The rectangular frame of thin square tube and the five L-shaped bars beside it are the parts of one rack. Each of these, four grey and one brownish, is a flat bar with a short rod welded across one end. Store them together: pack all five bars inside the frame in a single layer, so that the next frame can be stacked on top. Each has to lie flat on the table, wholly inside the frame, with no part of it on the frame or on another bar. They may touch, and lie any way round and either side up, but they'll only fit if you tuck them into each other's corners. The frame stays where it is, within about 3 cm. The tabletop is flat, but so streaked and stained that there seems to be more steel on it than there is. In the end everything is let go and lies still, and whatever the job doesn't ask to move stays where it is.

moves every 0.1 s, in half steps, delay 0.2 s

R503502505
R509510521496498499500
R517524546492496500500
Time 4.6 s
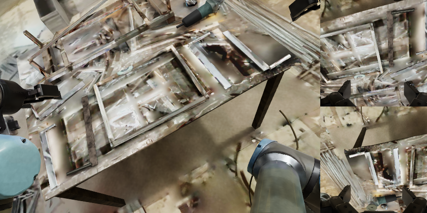C558 R573603364491588547402501479088 L397604326490587548402499481088

R524540573485494500500
R529556594484494500500
R528576613480492497500
R522602628478490496500
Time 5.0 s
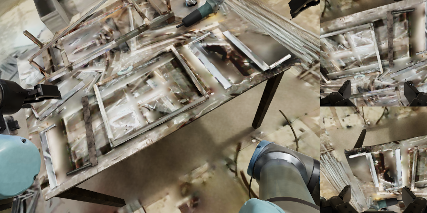C558 R578611378490591539403499476088 L397604326490587548402499481088

R513626638476488496500
R500650643474488495500
R486670639475488493500
R474688630475488491500
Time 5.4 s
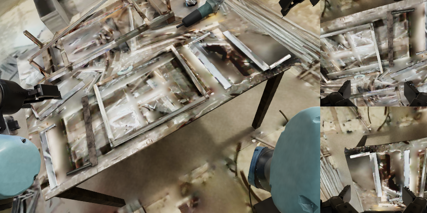C558 R580635402490596524405498469088 L397604326490587548402499481088

R464698615476486490500
R454702597478486490500
R448696579480488491500
R449680559482490489500
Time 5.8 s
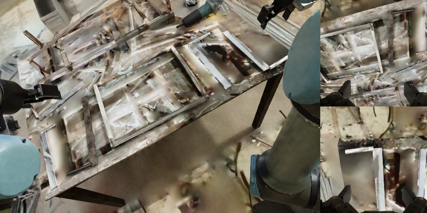C558 R574665421494599511407498462088 L397604326490587548402499481088

R456654542486490490500
R464618526489492493500
R478574513495496497500
R488534507
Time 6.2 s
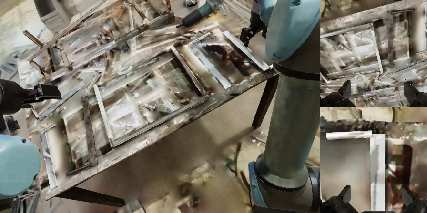C558 R566694429499600501410500457088 L397604326490587548402499481088

R497510503
hold
hold
hold
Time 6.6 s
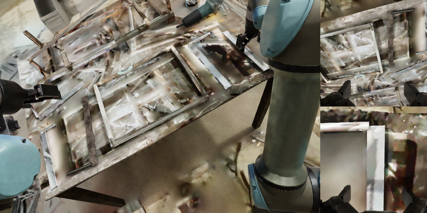C558 R565698430500600500410500456088 L397604326490587548402499481088

R499522502
R499562502
R500580500
R501556496
R501518496
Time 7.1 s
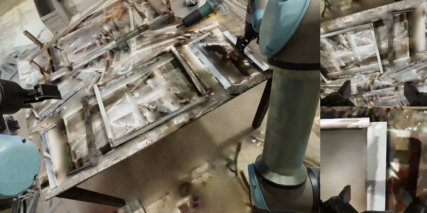C558 R565707430500600500410500456088 L397604326490587548402499481088

hold
hold
hold
R500500500500500500460
R500500500500500500460
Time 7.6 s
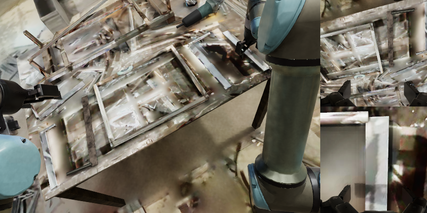C558 R565709430500600500410500456088 L397604326490587548402499481088

R500500500500500500460
R500500500500500500475
R500500500500500500490
hold
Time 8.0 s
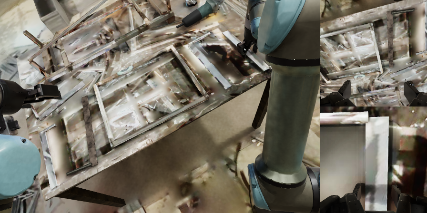C558 R565709430500600500410500456047 L397604326490587548402499481088

R500500500500500500460
R500500500500500500460
R500500500500500500460
R500498500500500500462
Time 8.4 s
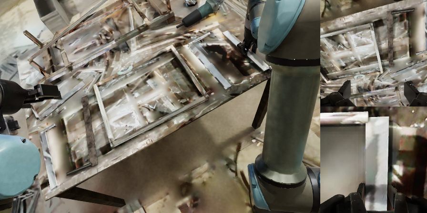C558 R565709430500600500410500456038 L397604326490587548402499481088

R500498500500500500461
R500496500500500500461
R500484500
R499472502
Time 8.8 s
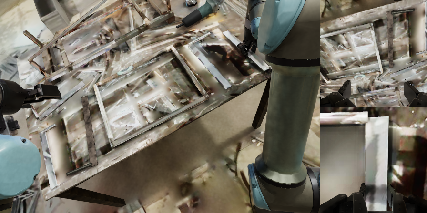C558 R565709430500600500410500456039 L397604326490587548402499481088

R501464502
R501464504
R501464502
R499462504
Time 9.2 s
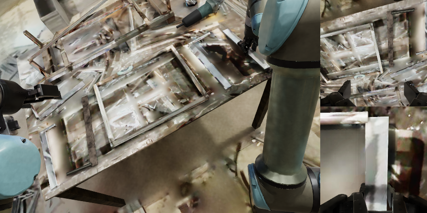C558 R565703430500600500410500456039 L397604326490587548402499481088

R499462502
R499472502
R499484502
R499494504
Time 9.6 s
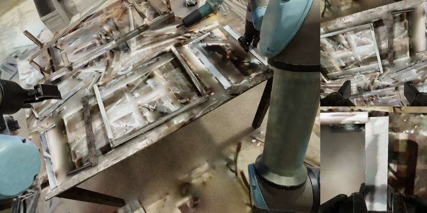C558 R565698430500600500410500456039 L397604326490587548402499481088

R499496504
R499496504
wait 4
R482500499500492500490
R431500496500474500490
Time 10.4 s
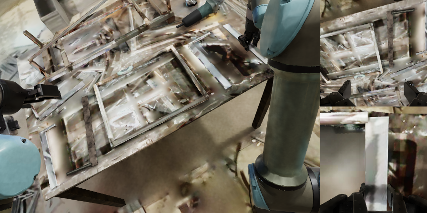C558 R565697430500600500410500456039 L397604326490587548402499481088

R357500487500446500490
R284502472500420500490
R233504446498400499490
R202504415498388499490
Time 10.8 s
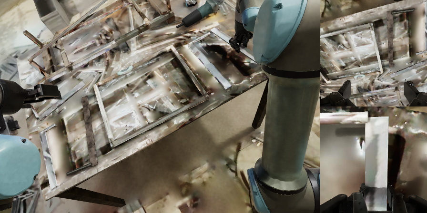C558 R538697427500600500431500428039 L397604326490587548402499481088

R302504435498424499490
R305504416500422500490
R297504393500416500490
R314504399500424500490
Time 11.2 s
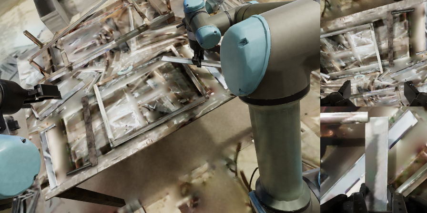C558 R504697417500600500469500405039 L397604326490587548402499481088

R341504398500432500490
R356504394500436500490
R328504366498424499490
R397504411498452499490
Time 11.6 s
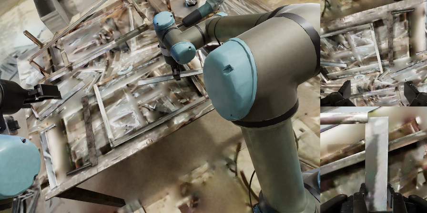C558 R468697396500600501521501402039 L397604326490587548402499481088

R455504459498478499490
R490504489
hold
hold
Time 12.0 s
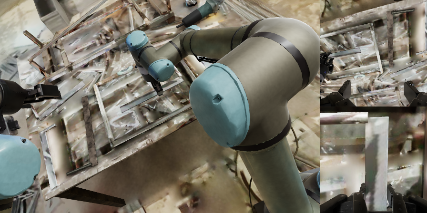C558 R455697384500600500540500409039 L397604326490587548402499481088

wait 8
R502512501
R502522501
R502532501
R500532500
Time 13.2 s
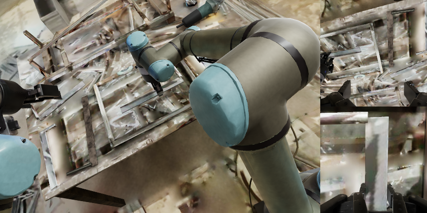C558 R456700384500600499540499409039 L397604326490587548402499481088

R500534500
R500532500
R500530500
R500520500
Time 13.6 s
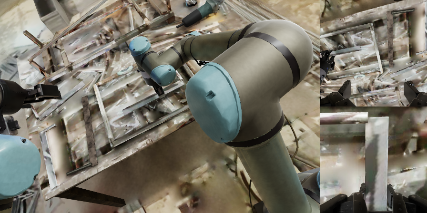C558 R456705384500600499540499409039 L397604326490587548402499481088

R500514500
R500506500
R500504500
R500500500500500500514
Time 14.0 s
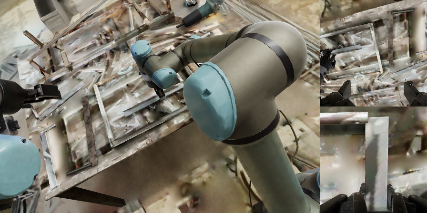C558 R456708384500600499540499409039 L397604326490587548402499481088

R500500500500500500507
R500498500500500500507
hold
R500486500
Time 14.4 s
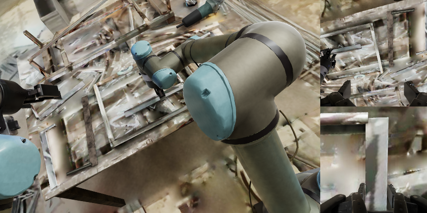C558 R456708384500600499540499409046 L397604326490587548402499481088

R500474500
R499464502
R499464502
R499464502
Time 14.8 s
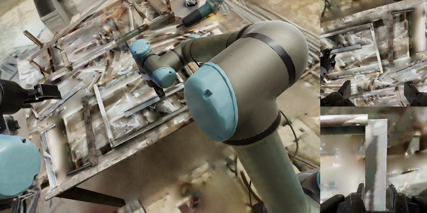C558 R456705384500600499540499409045 L397604326490587548402499481088

R500470500
R498476499502500501517
R498480499502500501517
R499484502500500500516
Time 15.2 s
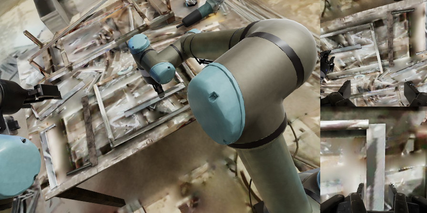C558 R456700384500600500540500409052 L397604326490587548402499481088

R500492500
hold
hold
hold
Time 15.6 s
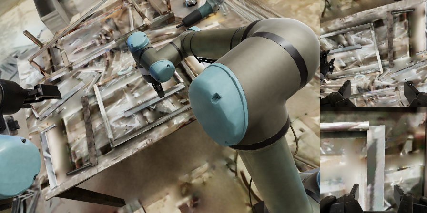C558 R456698384500600499540499409062 L397604326490587548402499481088

R514488518500504500500
R557456565502514501500
R622410625502528501500
R691366670502542501500
R643402618500530500500
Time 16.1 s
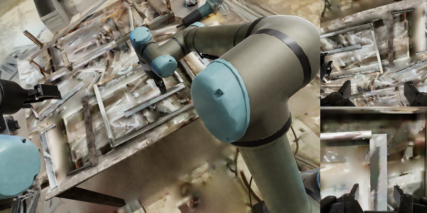C558 R465692394500600500533500406062 L397604326490587548402499481088

R673388614500534500500
R713372610500540500500
R693382600500536500500
R690388571500534500500
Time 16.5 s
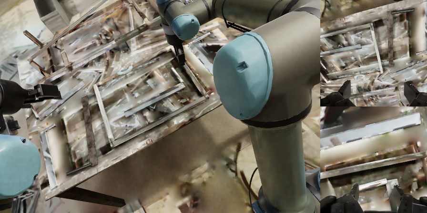C558 R499670418500600500510500401062 L397604326490587548402499481088

R690390548500534500500
R671402543502530501500
R625426519502522501500
R581454507500514500500
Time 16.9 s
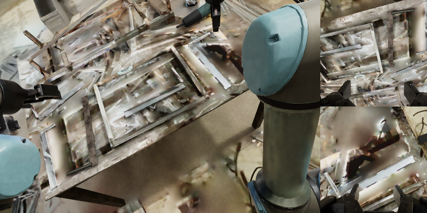C558 R534650429500600500488500401062 L397604326490587548402499481088

R569460506500512500500
R516488500
hold
hold
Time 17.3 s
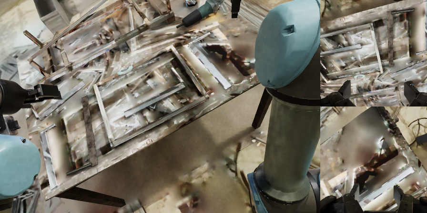C558 R544645430500600500482500402062 L397604326490587548402499481088

hold
L498508508498500499500
L490534529492498500500
L479574556484496500500
L465618578475494500500
L448658588471492499500
L433692584466490495500
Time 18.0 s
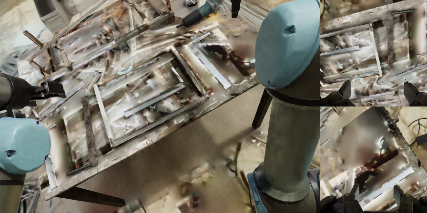C558 R543645430500600500483500402062 L393618336490592538402498479088

L420720568465490493500
L416734544464490488500
L416736519466490487500
L422724496468490487500
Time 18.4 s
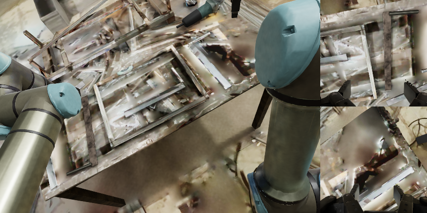C558 R543645430500600500483500402062 L379657347493598517404497474088

L435696481474492489500
L451654473480494491500
L471598478487496493500
L487544488495498497500
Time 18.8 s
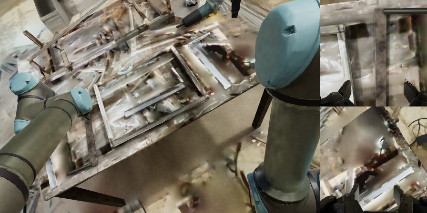C558 R543645430500600500483500402062 L368689345499600501405499469088

L497512497
hold
hold
hold
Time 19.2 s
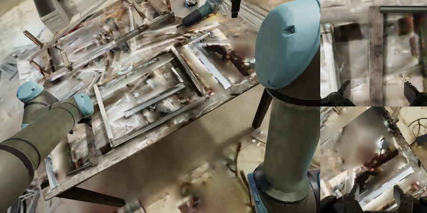C558 R543645430500600500483500402062 L367693344500600500405500469088

L499536502
L497598503
L498626501
L501584498
L501526498
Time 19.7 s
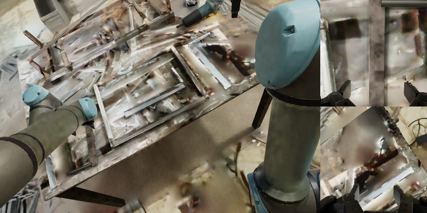C558 R543645430500600500483500402062 L366706344500600500405500469088

hold
hold
hold
L500500500500498500460
L500500500500498500460
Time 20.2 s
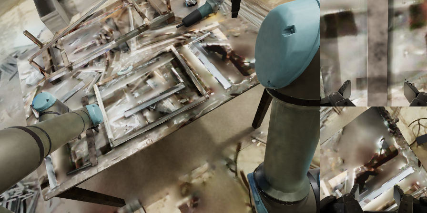C558 R543645430500600500483500402062 L366709344500600500405500469087

L500500500500498500460
L500500500500500500474
L500502500500500500490
hold
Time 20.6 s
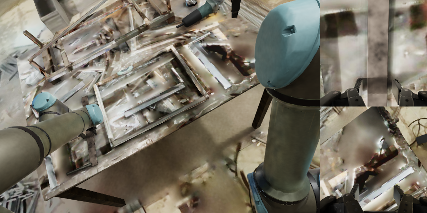C558 R543645430500600500483500402062 L366709344500600500405500468046

L500500500500500500460
L500500500500500500460
L500500500500500500460
L500498500500500500466
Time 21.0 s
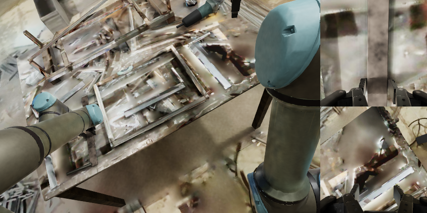C558 R543645430500600500483500402062 L366709344500600500405500468034

L500498500500500500466
L500496500500500500466
L500484500
L499472502
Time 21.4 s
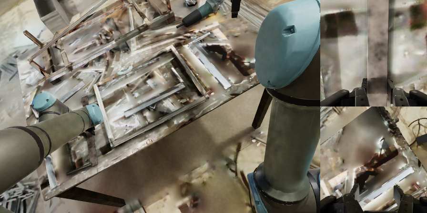C558 R543645430500600500483500402062 L366709344500600500405500468034

L499464504
L499464504
L499464502
L499462502
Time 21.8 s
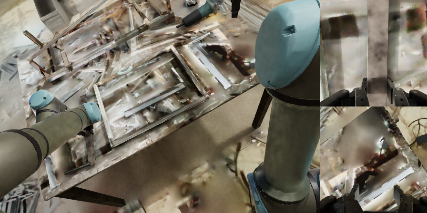C558 R543645430500600500483500402062 L367704344500600499405500468034

L499464502
L499472502
L499484502
L499494502
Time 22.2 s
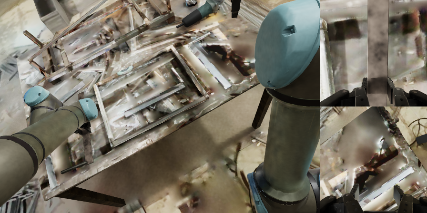C558 R543645430500600500483500402062 L367699344500600500405500468034

L499496502
hold
hold
hold
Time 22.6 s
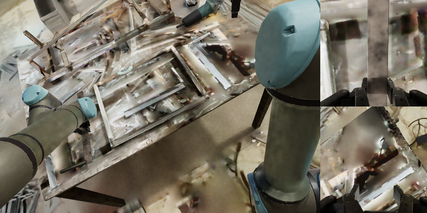C558 R543645430500600500483500402062 L367698344500600500405500468034

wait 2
L509500506500506500490
L535500517500522500490
L571502535500546500490
L610502547500568500490
L639502553500584500490
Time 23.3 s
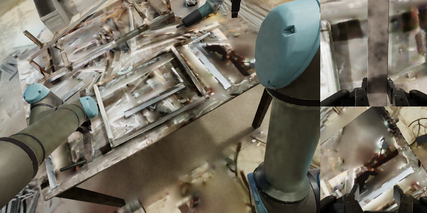C558 R543645430500600500483500402062 L372698347500600500402500479034

L662502551500596500490
L675502544500604500490
L682502533500608500490
L676500522500604500490
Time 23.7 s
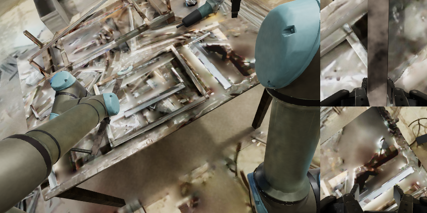C558 R543645430500600500483500402062 L399698356500600500407500536034

L665500510500596500490
L640500502500582500490
L609502496500564500490
L568502493500540500490
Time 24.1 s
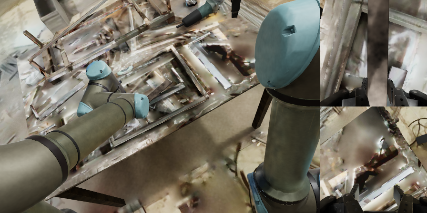C558 R543645430500600500483500402062 L429698359500600500444500583034

L530502496500518500490
L507502498
hold
hold
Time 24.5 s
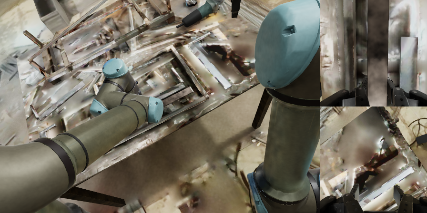C558 R543645430500600500483500402062 L437698358500600500459500591034

hold
L499510502
L497520505
L497532503
L498536501
L501536498
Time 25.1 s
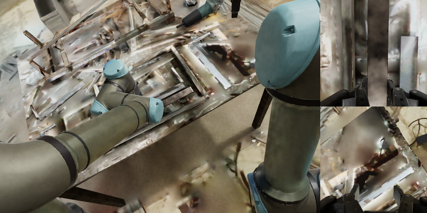C558 R543645430500600500483500402062 L437700359500600500459500591034

L500534500
L499532498
L500526500
L501518498
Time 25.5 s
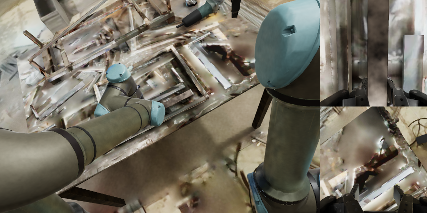C558 R543645430500600500483500402062 L437707359500600500459500591034

L500510500
L499506498
L500504500500498500514
L500502500500498500507
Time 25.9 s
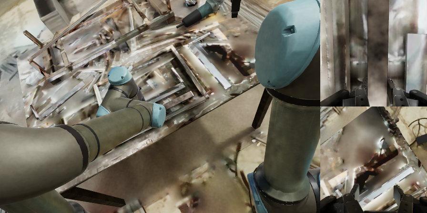C558 R543645430500600500483500402062 L437708359500600500459500591034

L500502500500498500507
L499502498
L499488498
L499476498
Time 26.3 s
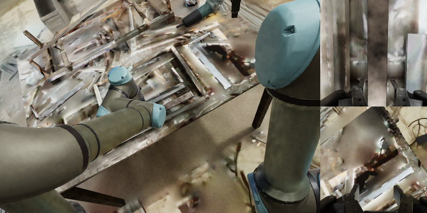C558 R543645430500600500483500402062 L437708359500600501459500591041

L500466500
L499466502
L500466500
L500472500
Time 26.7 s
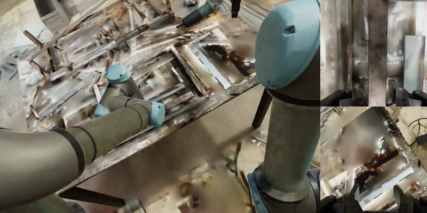C558 R543645430500600500483500402062 L437703359500600500459500591041

L500476500500500500521
L500480500500500500521
L500486500500500500520
L500492500500500500506
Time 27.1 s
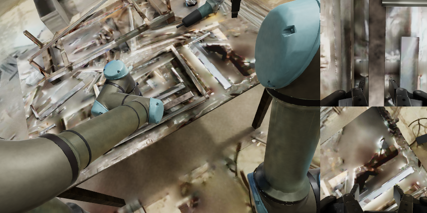C558 R543645430500600500483500402062 L437699359500600500459500591059

hold
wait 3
L494498509
L475496533500496500500
L443492568500492500500
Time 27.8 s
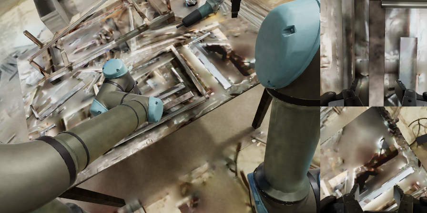C558 R543645430500600500483500402062 L437698359500600500459500591062

L406490599500490500500
L367490620500488500500
L327492630498486499500
L286494628498482499500
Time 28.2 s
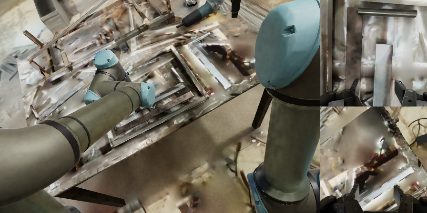C558 R543645430500600500483500402062 L422696375500600501454499589062

L251498614498482499500
L224504591500480500500
L209512562500480500500
L207516530498482499500
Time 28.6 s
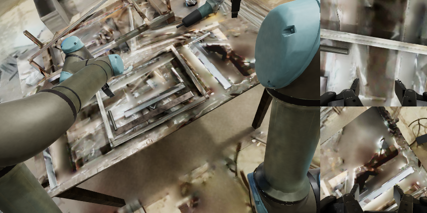C558 R543645430500600500483500402062 L373695398500600501443500582062

L219520500498484499500
L243520478498486499500
L285522462500486500500
L337518461498490499500
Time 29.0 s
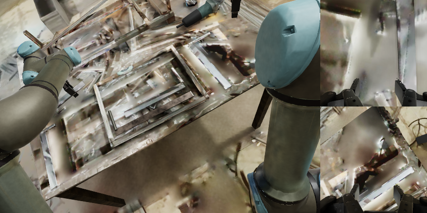C558 R543645430500600500483500402062 L329697399500600500436500576062

L399514469498494499500
L455510484
L489508493
L500506500
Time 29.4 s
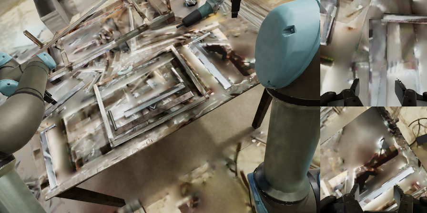C558 R543645430500600500483500402062 L307698394500600500432500573062

L500506500
L500506500
L502504499
hold
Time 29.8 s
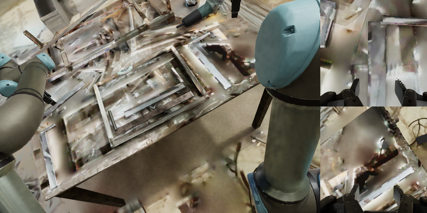C558 R543645430500600500483500402062 L307699394500600500432500573062

hold
hold
hold
L498520501
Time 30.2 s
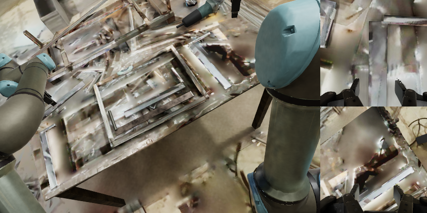C558 R543645430500600500483500402062 L307699394501600499432501573062

L495560503
L496578501
L497556497
L499518498
hold
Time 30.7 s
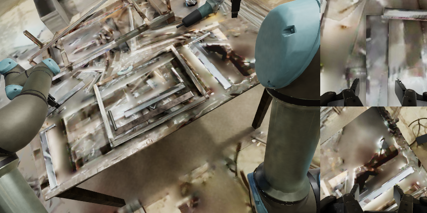C558 R543645430500600500483500402062 L306709394500600500432500573062

hold
hold
L499502498500500500486
L499504498500500500486
L499502498500500500460
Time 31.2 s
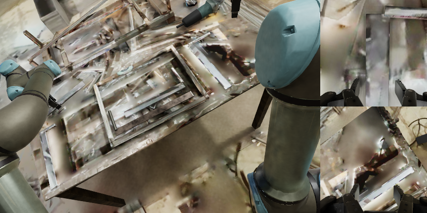C558 R543645430500600500483500402062 L306709394500600500432500573061

L500500500502500501460
L500500500500500500460
L500498500500500500460
L500498500500500500460
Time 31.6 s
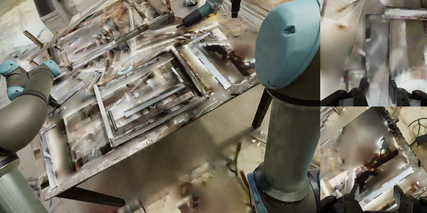C558 R543645430500600500483500402062 L306709394500600500432500573040

L500496500500500500460
L500484500
L500472500
L499462502
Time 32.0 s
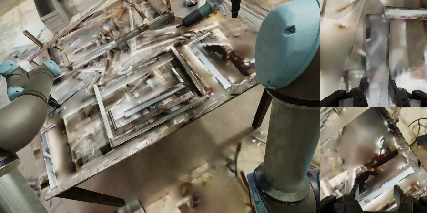C558 R543645430500600500483500402062 L306709394500600500432500573040

L499456504
L499458502
L499456504
L499456504
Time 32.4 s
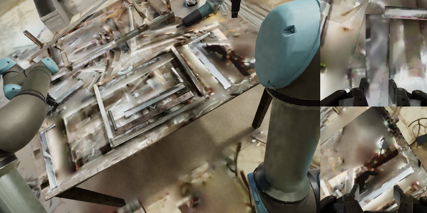C558 R543645430500600500483500402062 L306704393501600499432501573040

L499466504
L499478502
L499488502
L499490502
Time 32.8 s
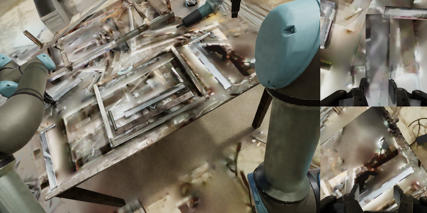C558 R543645430500600500483500402062 L306699393501600500432501573040

L499490504
L499490504
L499492502
hold
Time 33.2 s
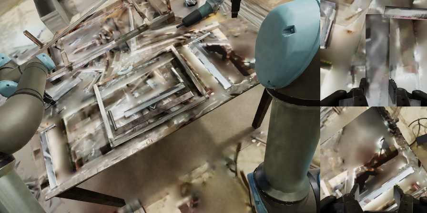C558 R543645430500600500483500402062 L306699394500600500432500573040

hold
hold
hold
L519500507
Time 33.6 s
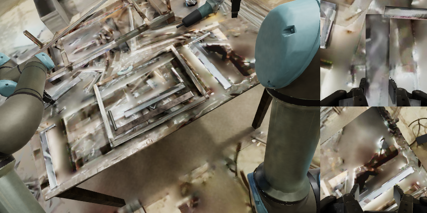C558 R543645430500600500483500402062 L306698394500600500432500573040

L572500525500506500490
L649496547500512500490
L723492557500518500490
L777492548500520500490
L808494523502522501490
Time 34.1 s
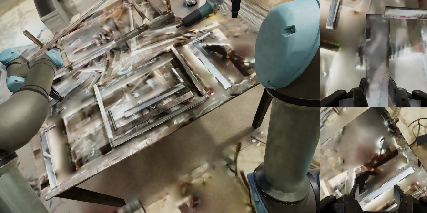C558 R543645430500600500483500402062 L328698400500600499437501577040

L705496508502516501490
L704498486502516501490
L711502467500518500490
L780506435500524500490
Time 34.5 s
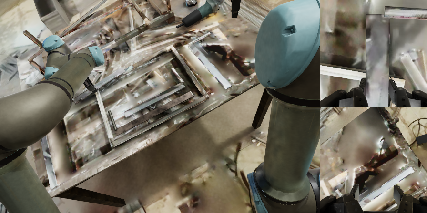C558 R543645430500600500483500402062 L369697403500600500445500584040

L728504428500520500490
L670506429500516500490
L603504453500510500490
L545500479
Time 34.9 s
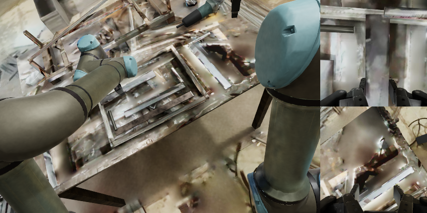C558 R543645430500600500483500402062 L416698389500600499458501591040

L511500497
hold
hold
hold
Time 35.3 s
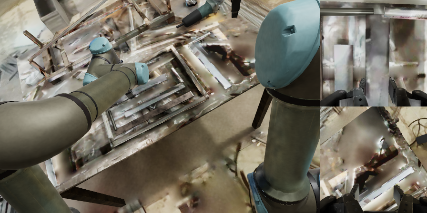C558 R543645430500600500483500402062 L419698388500600500459500591040

L498510499
L498520499
L498530499
L498536499
L498538499
L498536499
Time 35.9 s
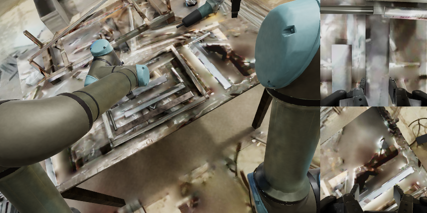C558 R543645430500600500483500402062 L419702388500600500459500591040

L500532500
L500524500
L501518498
L501512498
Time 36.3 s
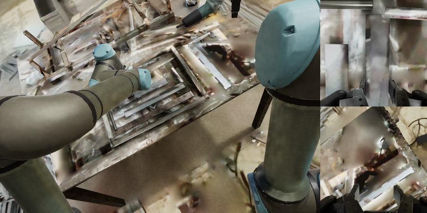C558 R543645430500600500483500402062 L419707388500600500459500591040

L499508498
L500506500500500500514
L500504500500500500507
L500502500500500500507
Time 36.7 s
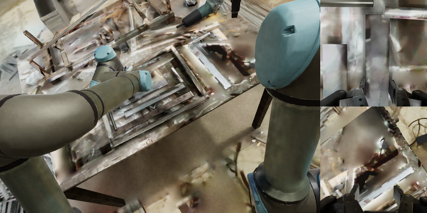C558 R543645430500600500483500402062 L419708388500600500459500591040

hold
L499490498
L499478498
L500466500
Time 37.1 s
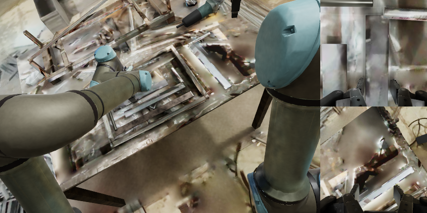C558 R543645430500600500483500402062 L419708388500600500459500591047

L501462502
L499462502
L499470502
L499474502500500500515
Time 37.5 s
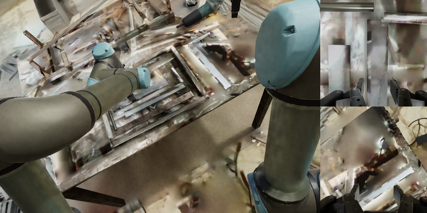C558 R543645430500600500483500402062 L419703387500600500459500591047

L499478502500500500515
L499484502502500501514
L499492502
hold
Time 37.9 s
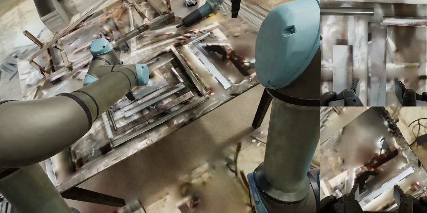C558 R543645430500600500483500402062 L419699388500600500459500591062

L502496501
L502496501
hold
hold
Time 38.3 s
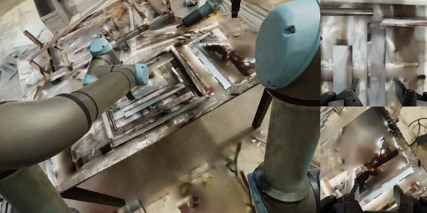C558 R543645430500600500483500402062 L419699388500600500459500591062

hold
L504498507500504500500
L521498524500512500500
L543496549500526500500
L568498572498538499500
L590496590498552499500
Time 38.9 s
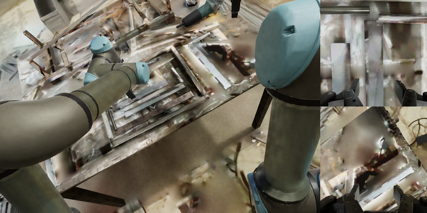C558 R543645430500600500483500402062 L424698393500600501468499595062

L614496602498562499500
L634498605500570500500
L650500606500574500500
L662504599498578501500
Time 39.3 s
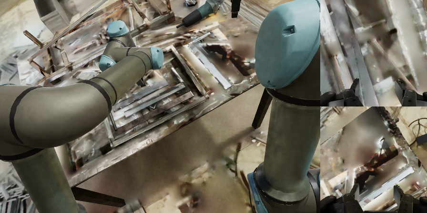C558 R543645430500600500483500402062 L441696409500600501500499600062

L671506590498580501500
L674508577498580501500
L672510562500578500500
L664512545499574502500
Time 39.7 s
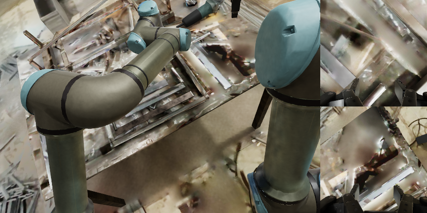C558 R543645430500600500483500402062 L471696426500600500548499588062

L651514531499568502500
L633516521498560501500
L610516513498550499500
L583514505498538499500
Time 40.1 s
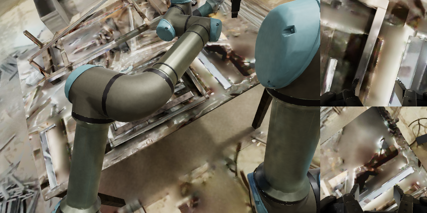C558 R543645430500600500483500402062 L499697434500600501580500560062

L551510501498522499500
L523506498498510501500
L505506497
L501506498
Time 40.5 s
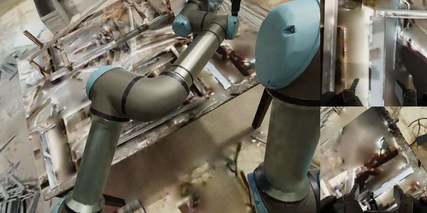C558 R543645430500600500483500402062 L510698434500600500589500545062

L498506499
L498506499
L499504498
hold
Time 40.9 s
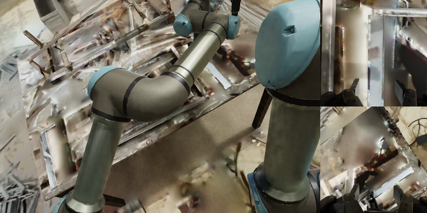C558 R543645430500600500483500402062 L511699434500600500590500544062

hold
hold
hold
L499520502
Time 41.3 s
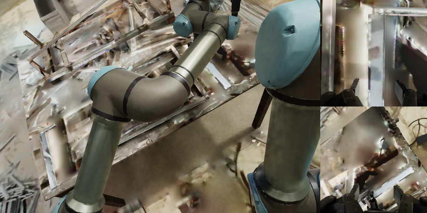C558 R543645430500600500483500402062 L510699434500600499590500544062

L497560505
L496576507502502499500
L497552505
L499514502
hold
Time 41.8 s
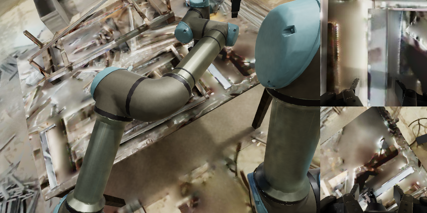C558 R543645430500600500483500402062 L510709435500600500590500544062

hold
hold
L499500502500500500483
L499500502500500500483
L499500502500500500460
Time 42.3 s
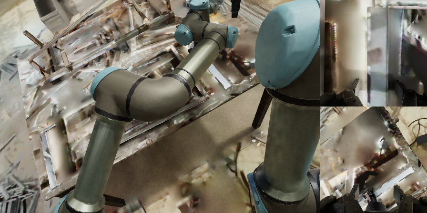C558 R543645430500600500483500402062 L510709435500600500590500544054

L500500500500500500460
L500500500500500500460
L500498500500500500464
L500498500500500500464
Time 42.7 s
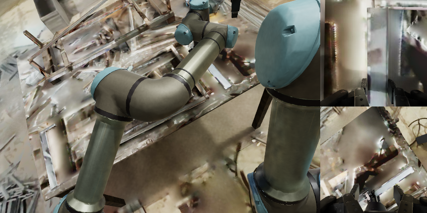C558 R543645430500600500483500402062 L510709435500600500590500544037

L500496500500500500464
L500484500
L500472500
L500462500
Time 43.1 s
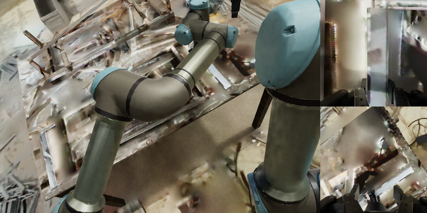C558 R543645430500600500483500402062 L510709435500600500590500544037

L501456502
L501456502
L501456502
L501456502
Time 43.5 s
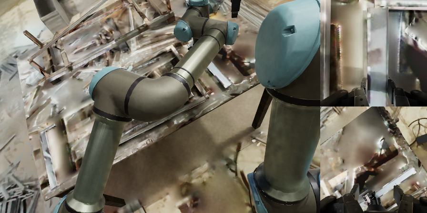C558 R543645430500600500483500402062 L510703434500600499590500544037

L501464502
L503476505
L501486502
L501490502
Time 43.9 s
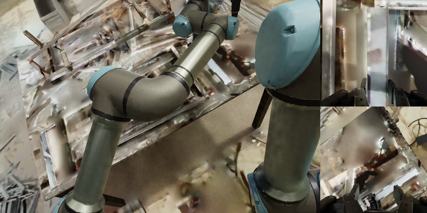C558 R543645430500600500483500402062 L510699435500600499590500544037

L500494500
L501492502
L501492502
L501494502
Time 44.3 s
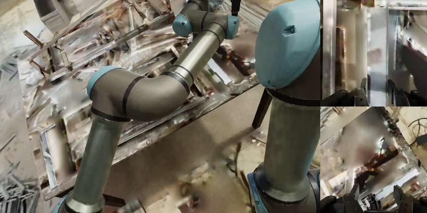C558 R543645430500600500483500402062 L510699435500600500590500544037

L501494502
hold
hold
hold
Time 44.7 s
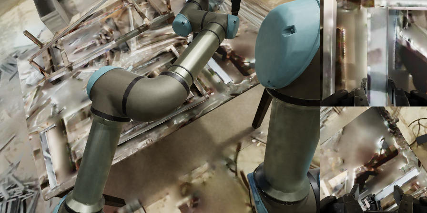C558 R543645430500600500483500402062 L510698435500600500590500544037

hold
L498500499
L494500500500504500490
L485500502500510500490
L474502505500516500490
L465502505500522500490
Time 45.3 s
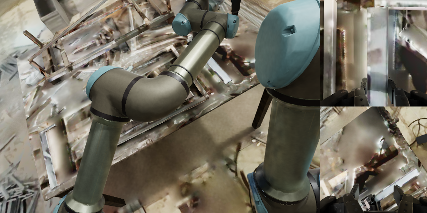C558 R543645430500600500483500402062 L508698435500600500592500540037

L457502505500526500490
L451502506500530500490
L444502508500534500490
L440502509500538500490
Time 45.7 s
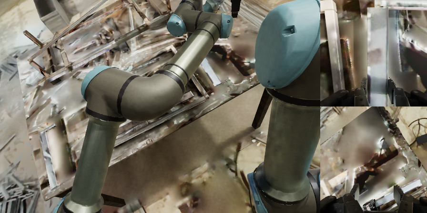C558 R543645430500600500483500402062 L502698436500600500596500527037

L434502505500542500490
L431502504500544500490
L425502503500546500490
L422500504500548500490
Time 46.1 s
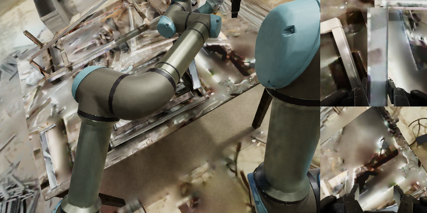C558 R543645430500600500483500402062 L490698437500600500600500502037

L421502502500550500490
L421502500500552500490
L420502498500552500490
L420502496500550500490
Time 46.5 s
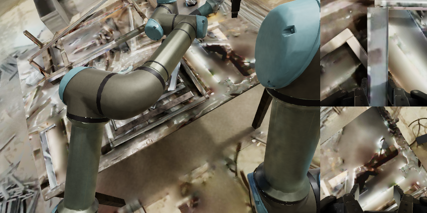C558 R543645430500600500483500402062 L476698438501600500596499471037

L421502494500550500490
L423504492500550500490
L424502490500548500490
L428502489500546500490
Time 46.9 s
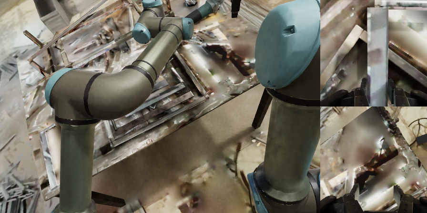C558 R543645430500600500483500402062 L461698437501600500580499440037

L433502488500544500490
L437502490500542500490
L441504489500538500490
L447502488500534500490
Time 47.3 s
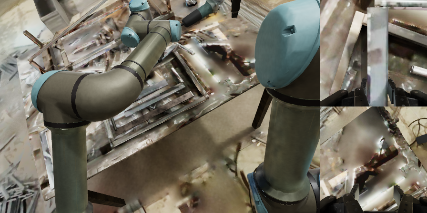C558 R543645430500600500483500402062 L450698435501600499563499422037

L456504488500530500490
L461502490500524500490
L469504492500520500490
L477502494500514500490
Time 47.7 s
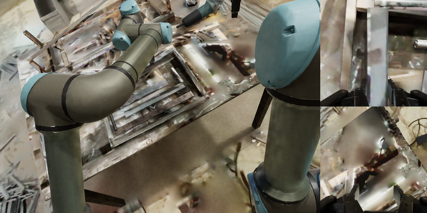C558 R543645430500600500483500402062 L441698433500600499545499411037

L486502496500510500490
L494502498
hold
hold
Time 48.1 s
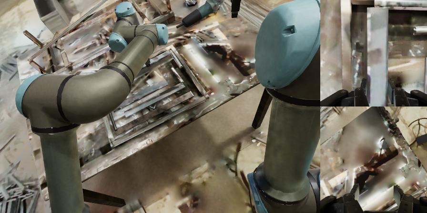C558 R543645430500600500483500402062 L438698432500600500540499408037

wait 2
L498510499
L498520501
L498530501
L498538499
L498538499
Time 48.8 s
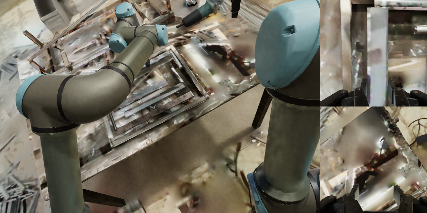C558 R543645430500600500483500402062 L438701433500600500540500408037

L498538499
L498534499
L499528498
L499520498
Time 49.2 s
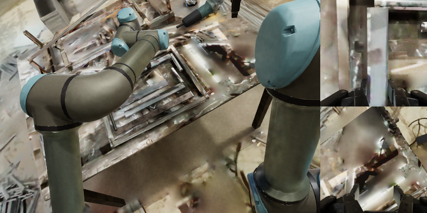C558 R543645430500600500483500402062 L438706433500600500540500408037

L501514498
L500510500
L500506500500500500514
L500504500500500500507
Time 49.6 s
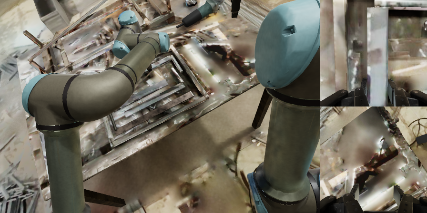C558 R543645430500600500483500402062 L438708433500600500540500408037

L500502500500500500507
hold
L499488498
L501476498
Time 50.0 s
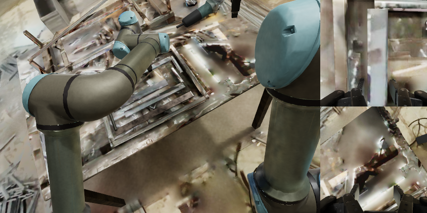C558 R543645430500600500483500402062 L438708433500600500540500408043

L500466500
L499464502
L500464500
L500472500
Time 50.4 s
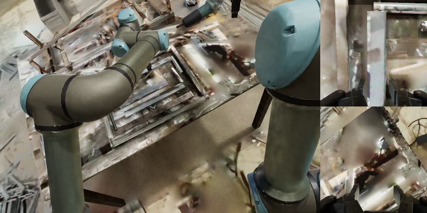C558 R543645430500600500483500402062 L438704433500600500540499408043

L500476500502500501519
L500480500500500500519
L500484500500500500518
L500492500
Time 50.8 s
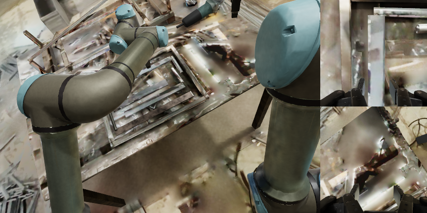C558 R543645430500600500483500402062 L438699433500600500540500408060

hold
hold
L474498495500492500500
L406498479500474500500
L310496452500450500500
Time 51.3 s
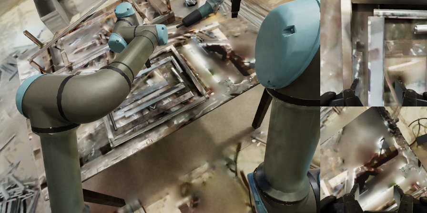C558 R543645430500600500483500402062 L437699433500600500541500409062

L219494412500424500500
L295494430500444500500
L269496394500434500500
L237498346502418501500
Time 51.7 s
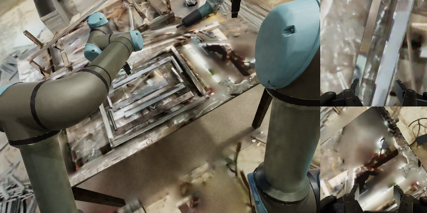C558 R543645430500600500483500402062 L396698419501600499573499431062

L261498356502426501500
L278498328502422501500
L278502284500414500500
L300500301498422499500
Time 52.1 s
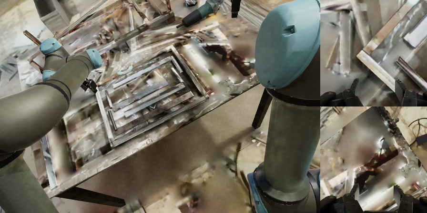C558 R543645430500600500483500402062 L362698399500600500593500463062

L342500297500428500500
L366504285500426500500
L380506303499434502500
L419502338499446502500
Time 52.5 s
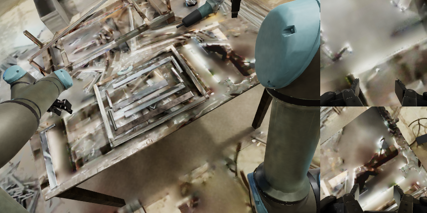C558 R543645430500600500483500402062 L325698356501600500599499517062

L443504363499456502500
L445504357500454500500
L479500439500480500500
L496500484
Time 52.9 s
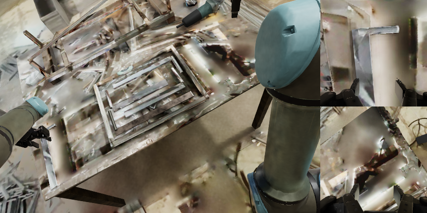C558 R543645430500600500483500402062 L312699327500600500588500548062

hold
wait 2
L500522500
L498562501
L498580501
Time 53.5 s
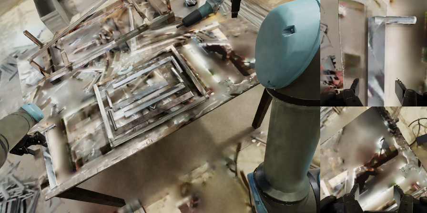C558 R543645430500600500483500402062 L312699326500600500587500549062

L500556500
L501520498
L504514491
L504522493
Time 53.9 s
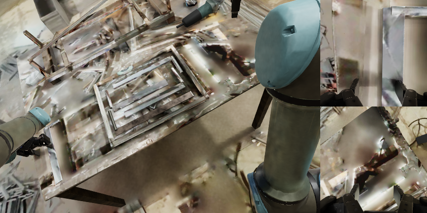C558 R543645430500600500483500402062 L311707327499600501587500548063

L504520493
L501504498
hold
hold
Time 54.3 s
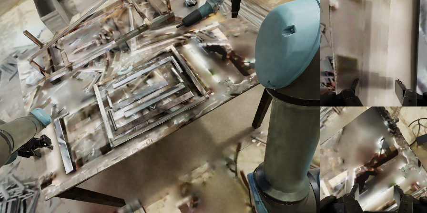C558 R543645430500600500483500402062 L312709326500600500587500548063

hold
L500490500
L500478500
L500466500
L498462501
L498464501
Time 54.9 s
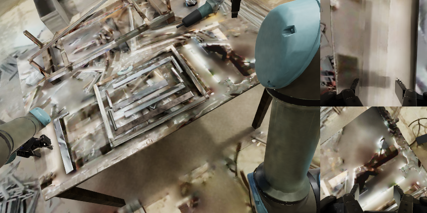C558 R543645430500600500483500402062 L312706326500600499587500548063

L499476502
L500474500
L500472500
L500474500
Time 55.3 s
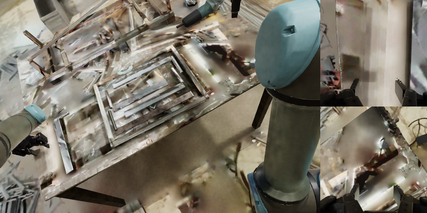C558 R543645430500600500483500402062 L312702326500600499587500548063

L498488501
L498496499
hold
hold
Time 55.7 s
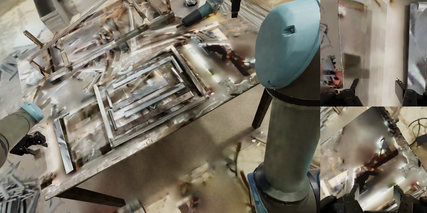C558 R543645430500600500483500402062 L312699326500600500587500548063

hold
L532498535
L592498599
L621500623
L582500580
L527500524
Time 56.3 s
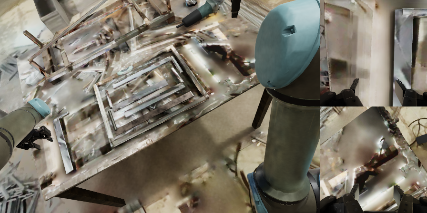C558 R543645430500600500483500402062 L326699341500600499588500548063

hold
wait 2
L499520502
L498560501
L498580501
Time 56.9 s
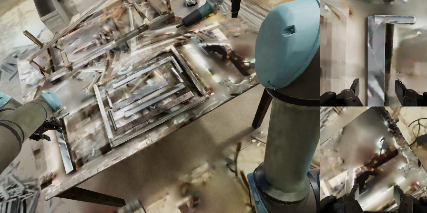C558 R543645430500600500483500402062 L327701343500600500587500548063

L501558498
L501520498
L501504498
hold
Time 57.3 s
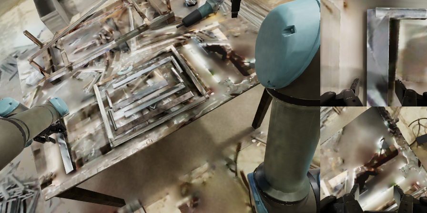C558 R543645430500600500483500402062 L327709342500600500587500549063

hold
L500502500500500500482
L500504500500500500482
L500502500500500500460
L500502500500500500460
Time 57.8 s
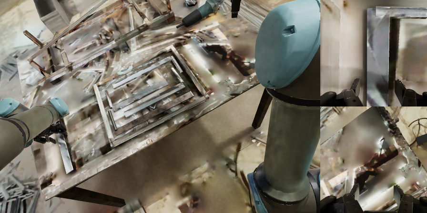C558 R543645430500600500483500402062 L327709343500600500587500549046

L500500500500500500460
L502498501500500500464
L500498500500500500464
L500496500500500500464
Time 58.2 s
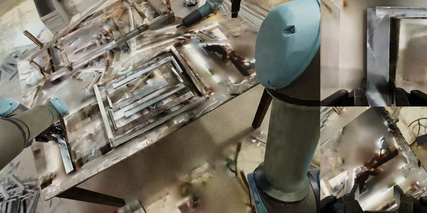C558 R543645430500600500483500402062 L327709343500600500587500549037

L500484500
L500472500
L499462502
L499462502
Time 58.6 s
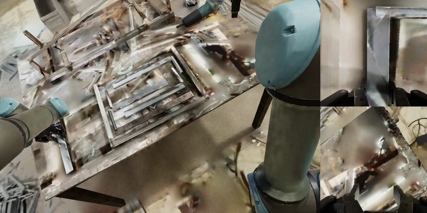C558 R543645430500600500483500402062 L327707342500600499587500549037

L499462502
L499460504
L499460504
L499470504
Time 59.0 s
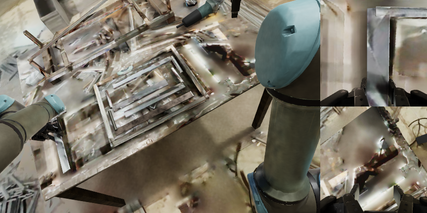C558 R543645430500600500483500402062 L327702342500600499587500549037

L499482504
L499492504
L499494504
L499494502
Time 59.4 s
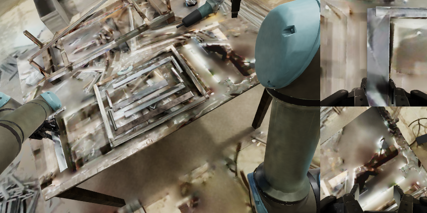C558 R543645430500600500483500402062 L327699342500600499587500549037

L499494502
L499496502
hold
hold
hold
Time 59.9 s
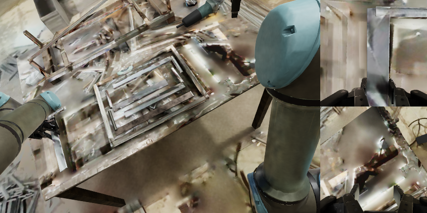C558 R543645430500600500483500402062 L327698342500600500587500549037

hold
L506500510500504500490
L525500540500518500490
L557500583500538500490
L594502624500560500490
L629502654500576500490
L662502671500588500490
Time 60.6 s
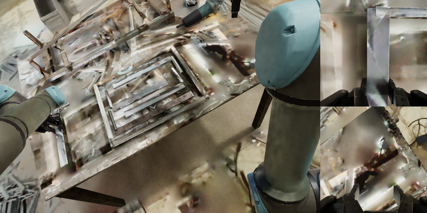C558 R543645430500600500483500402062 L335697355500600500595500531037

L695504678498596499490
L722504670498602499490
L742506657498604499490
L750506634500602500490
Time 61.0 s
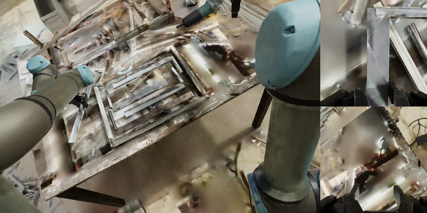C558 R543645430500600500483500402062 L368697386500600500596500473037

L750508609500596500490
L733506582500586500490
L702506557498572499490
L658506537498556499490
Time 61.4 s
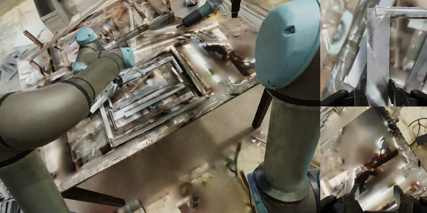C558 R543645430500600500483500402062 L417697409500600500559500419037

L600508520498534501490
L544506507499516502490
L508504500
L499504498
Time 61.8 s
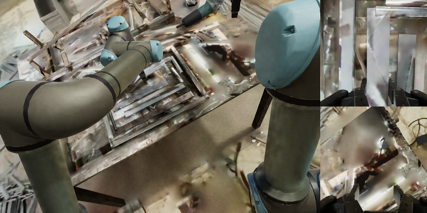C558 R543645430500600500483500402062 L434698413500600500541500409037

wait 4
L498510501
L495518503
L497530503
L498536499
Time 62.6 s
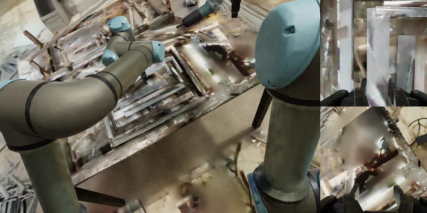C558 R543645430500600500483500402062 L434699413500600500541500409037

L498538499
L498536499
L500534500
L499526498
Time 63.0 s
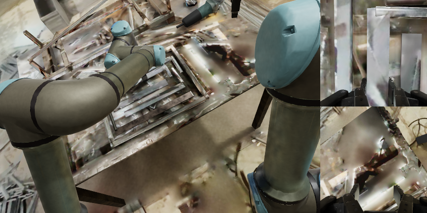C558 R543645430500600500483500402062 L434705413500600500541500409037

L499518498
L498510499
L500508500
L500504500501502498514
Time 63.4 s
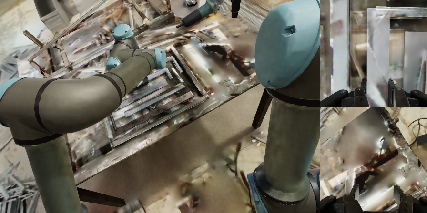C558 R543645430500600500483500402062 L434708413500600500541500409037

L500502500501502498507
L501502498500500500507
hold
L501488498
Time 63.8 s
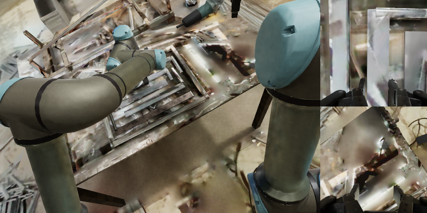C558 R543645430500600500483500402062 L434708413500600500541500409045

L500476500
L500464500
L499462502
L500464500
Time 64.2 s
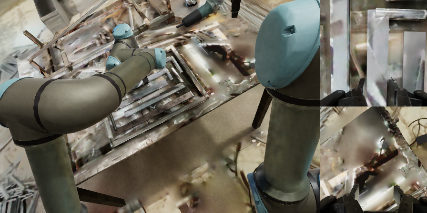C558 R543645430500600500483500402062 L434705413500600500541500409043

L499472502
L500476500501500498519
L500478500501500498519
L500484500501500498518
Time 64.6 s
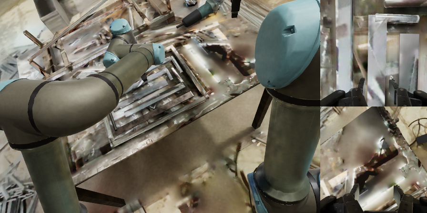C558 R543645430500600500483500402062 L434701413500600500541500409045

L499492502
hold
hold
hold
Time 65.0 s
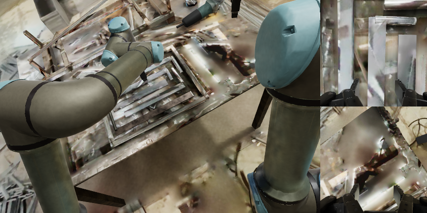C558 R543645430500600500483500402062 L434698413500600500541500409062

hold
L492470490
L471396459
L446308415
L429260378
L432276366
L451346394
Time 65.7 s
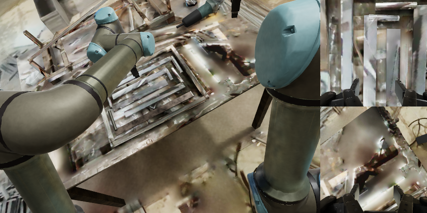C558 R543645430500600500483500402062 L424666398501600500541500409062

L475428444
L494482484
hold
hold
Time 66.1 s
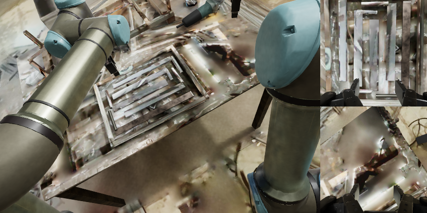C558 R543645430500600500483500402062 L420652388501600500541500409062

hold
hold
hold
hold
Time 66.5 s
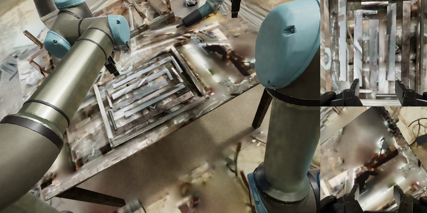C558 R543645430500600500483500402062 L420652388501600500541500409062

hold
hold
hold
hold
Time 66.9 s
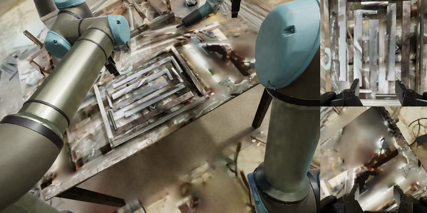C558 R543645430500600500483500402062 L420652387501600500541500409062

hold
hold
hold
hold
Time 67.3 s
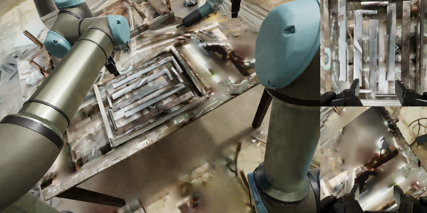C558 R543645430500600500483500402062 L420652387501600500541500409062

done
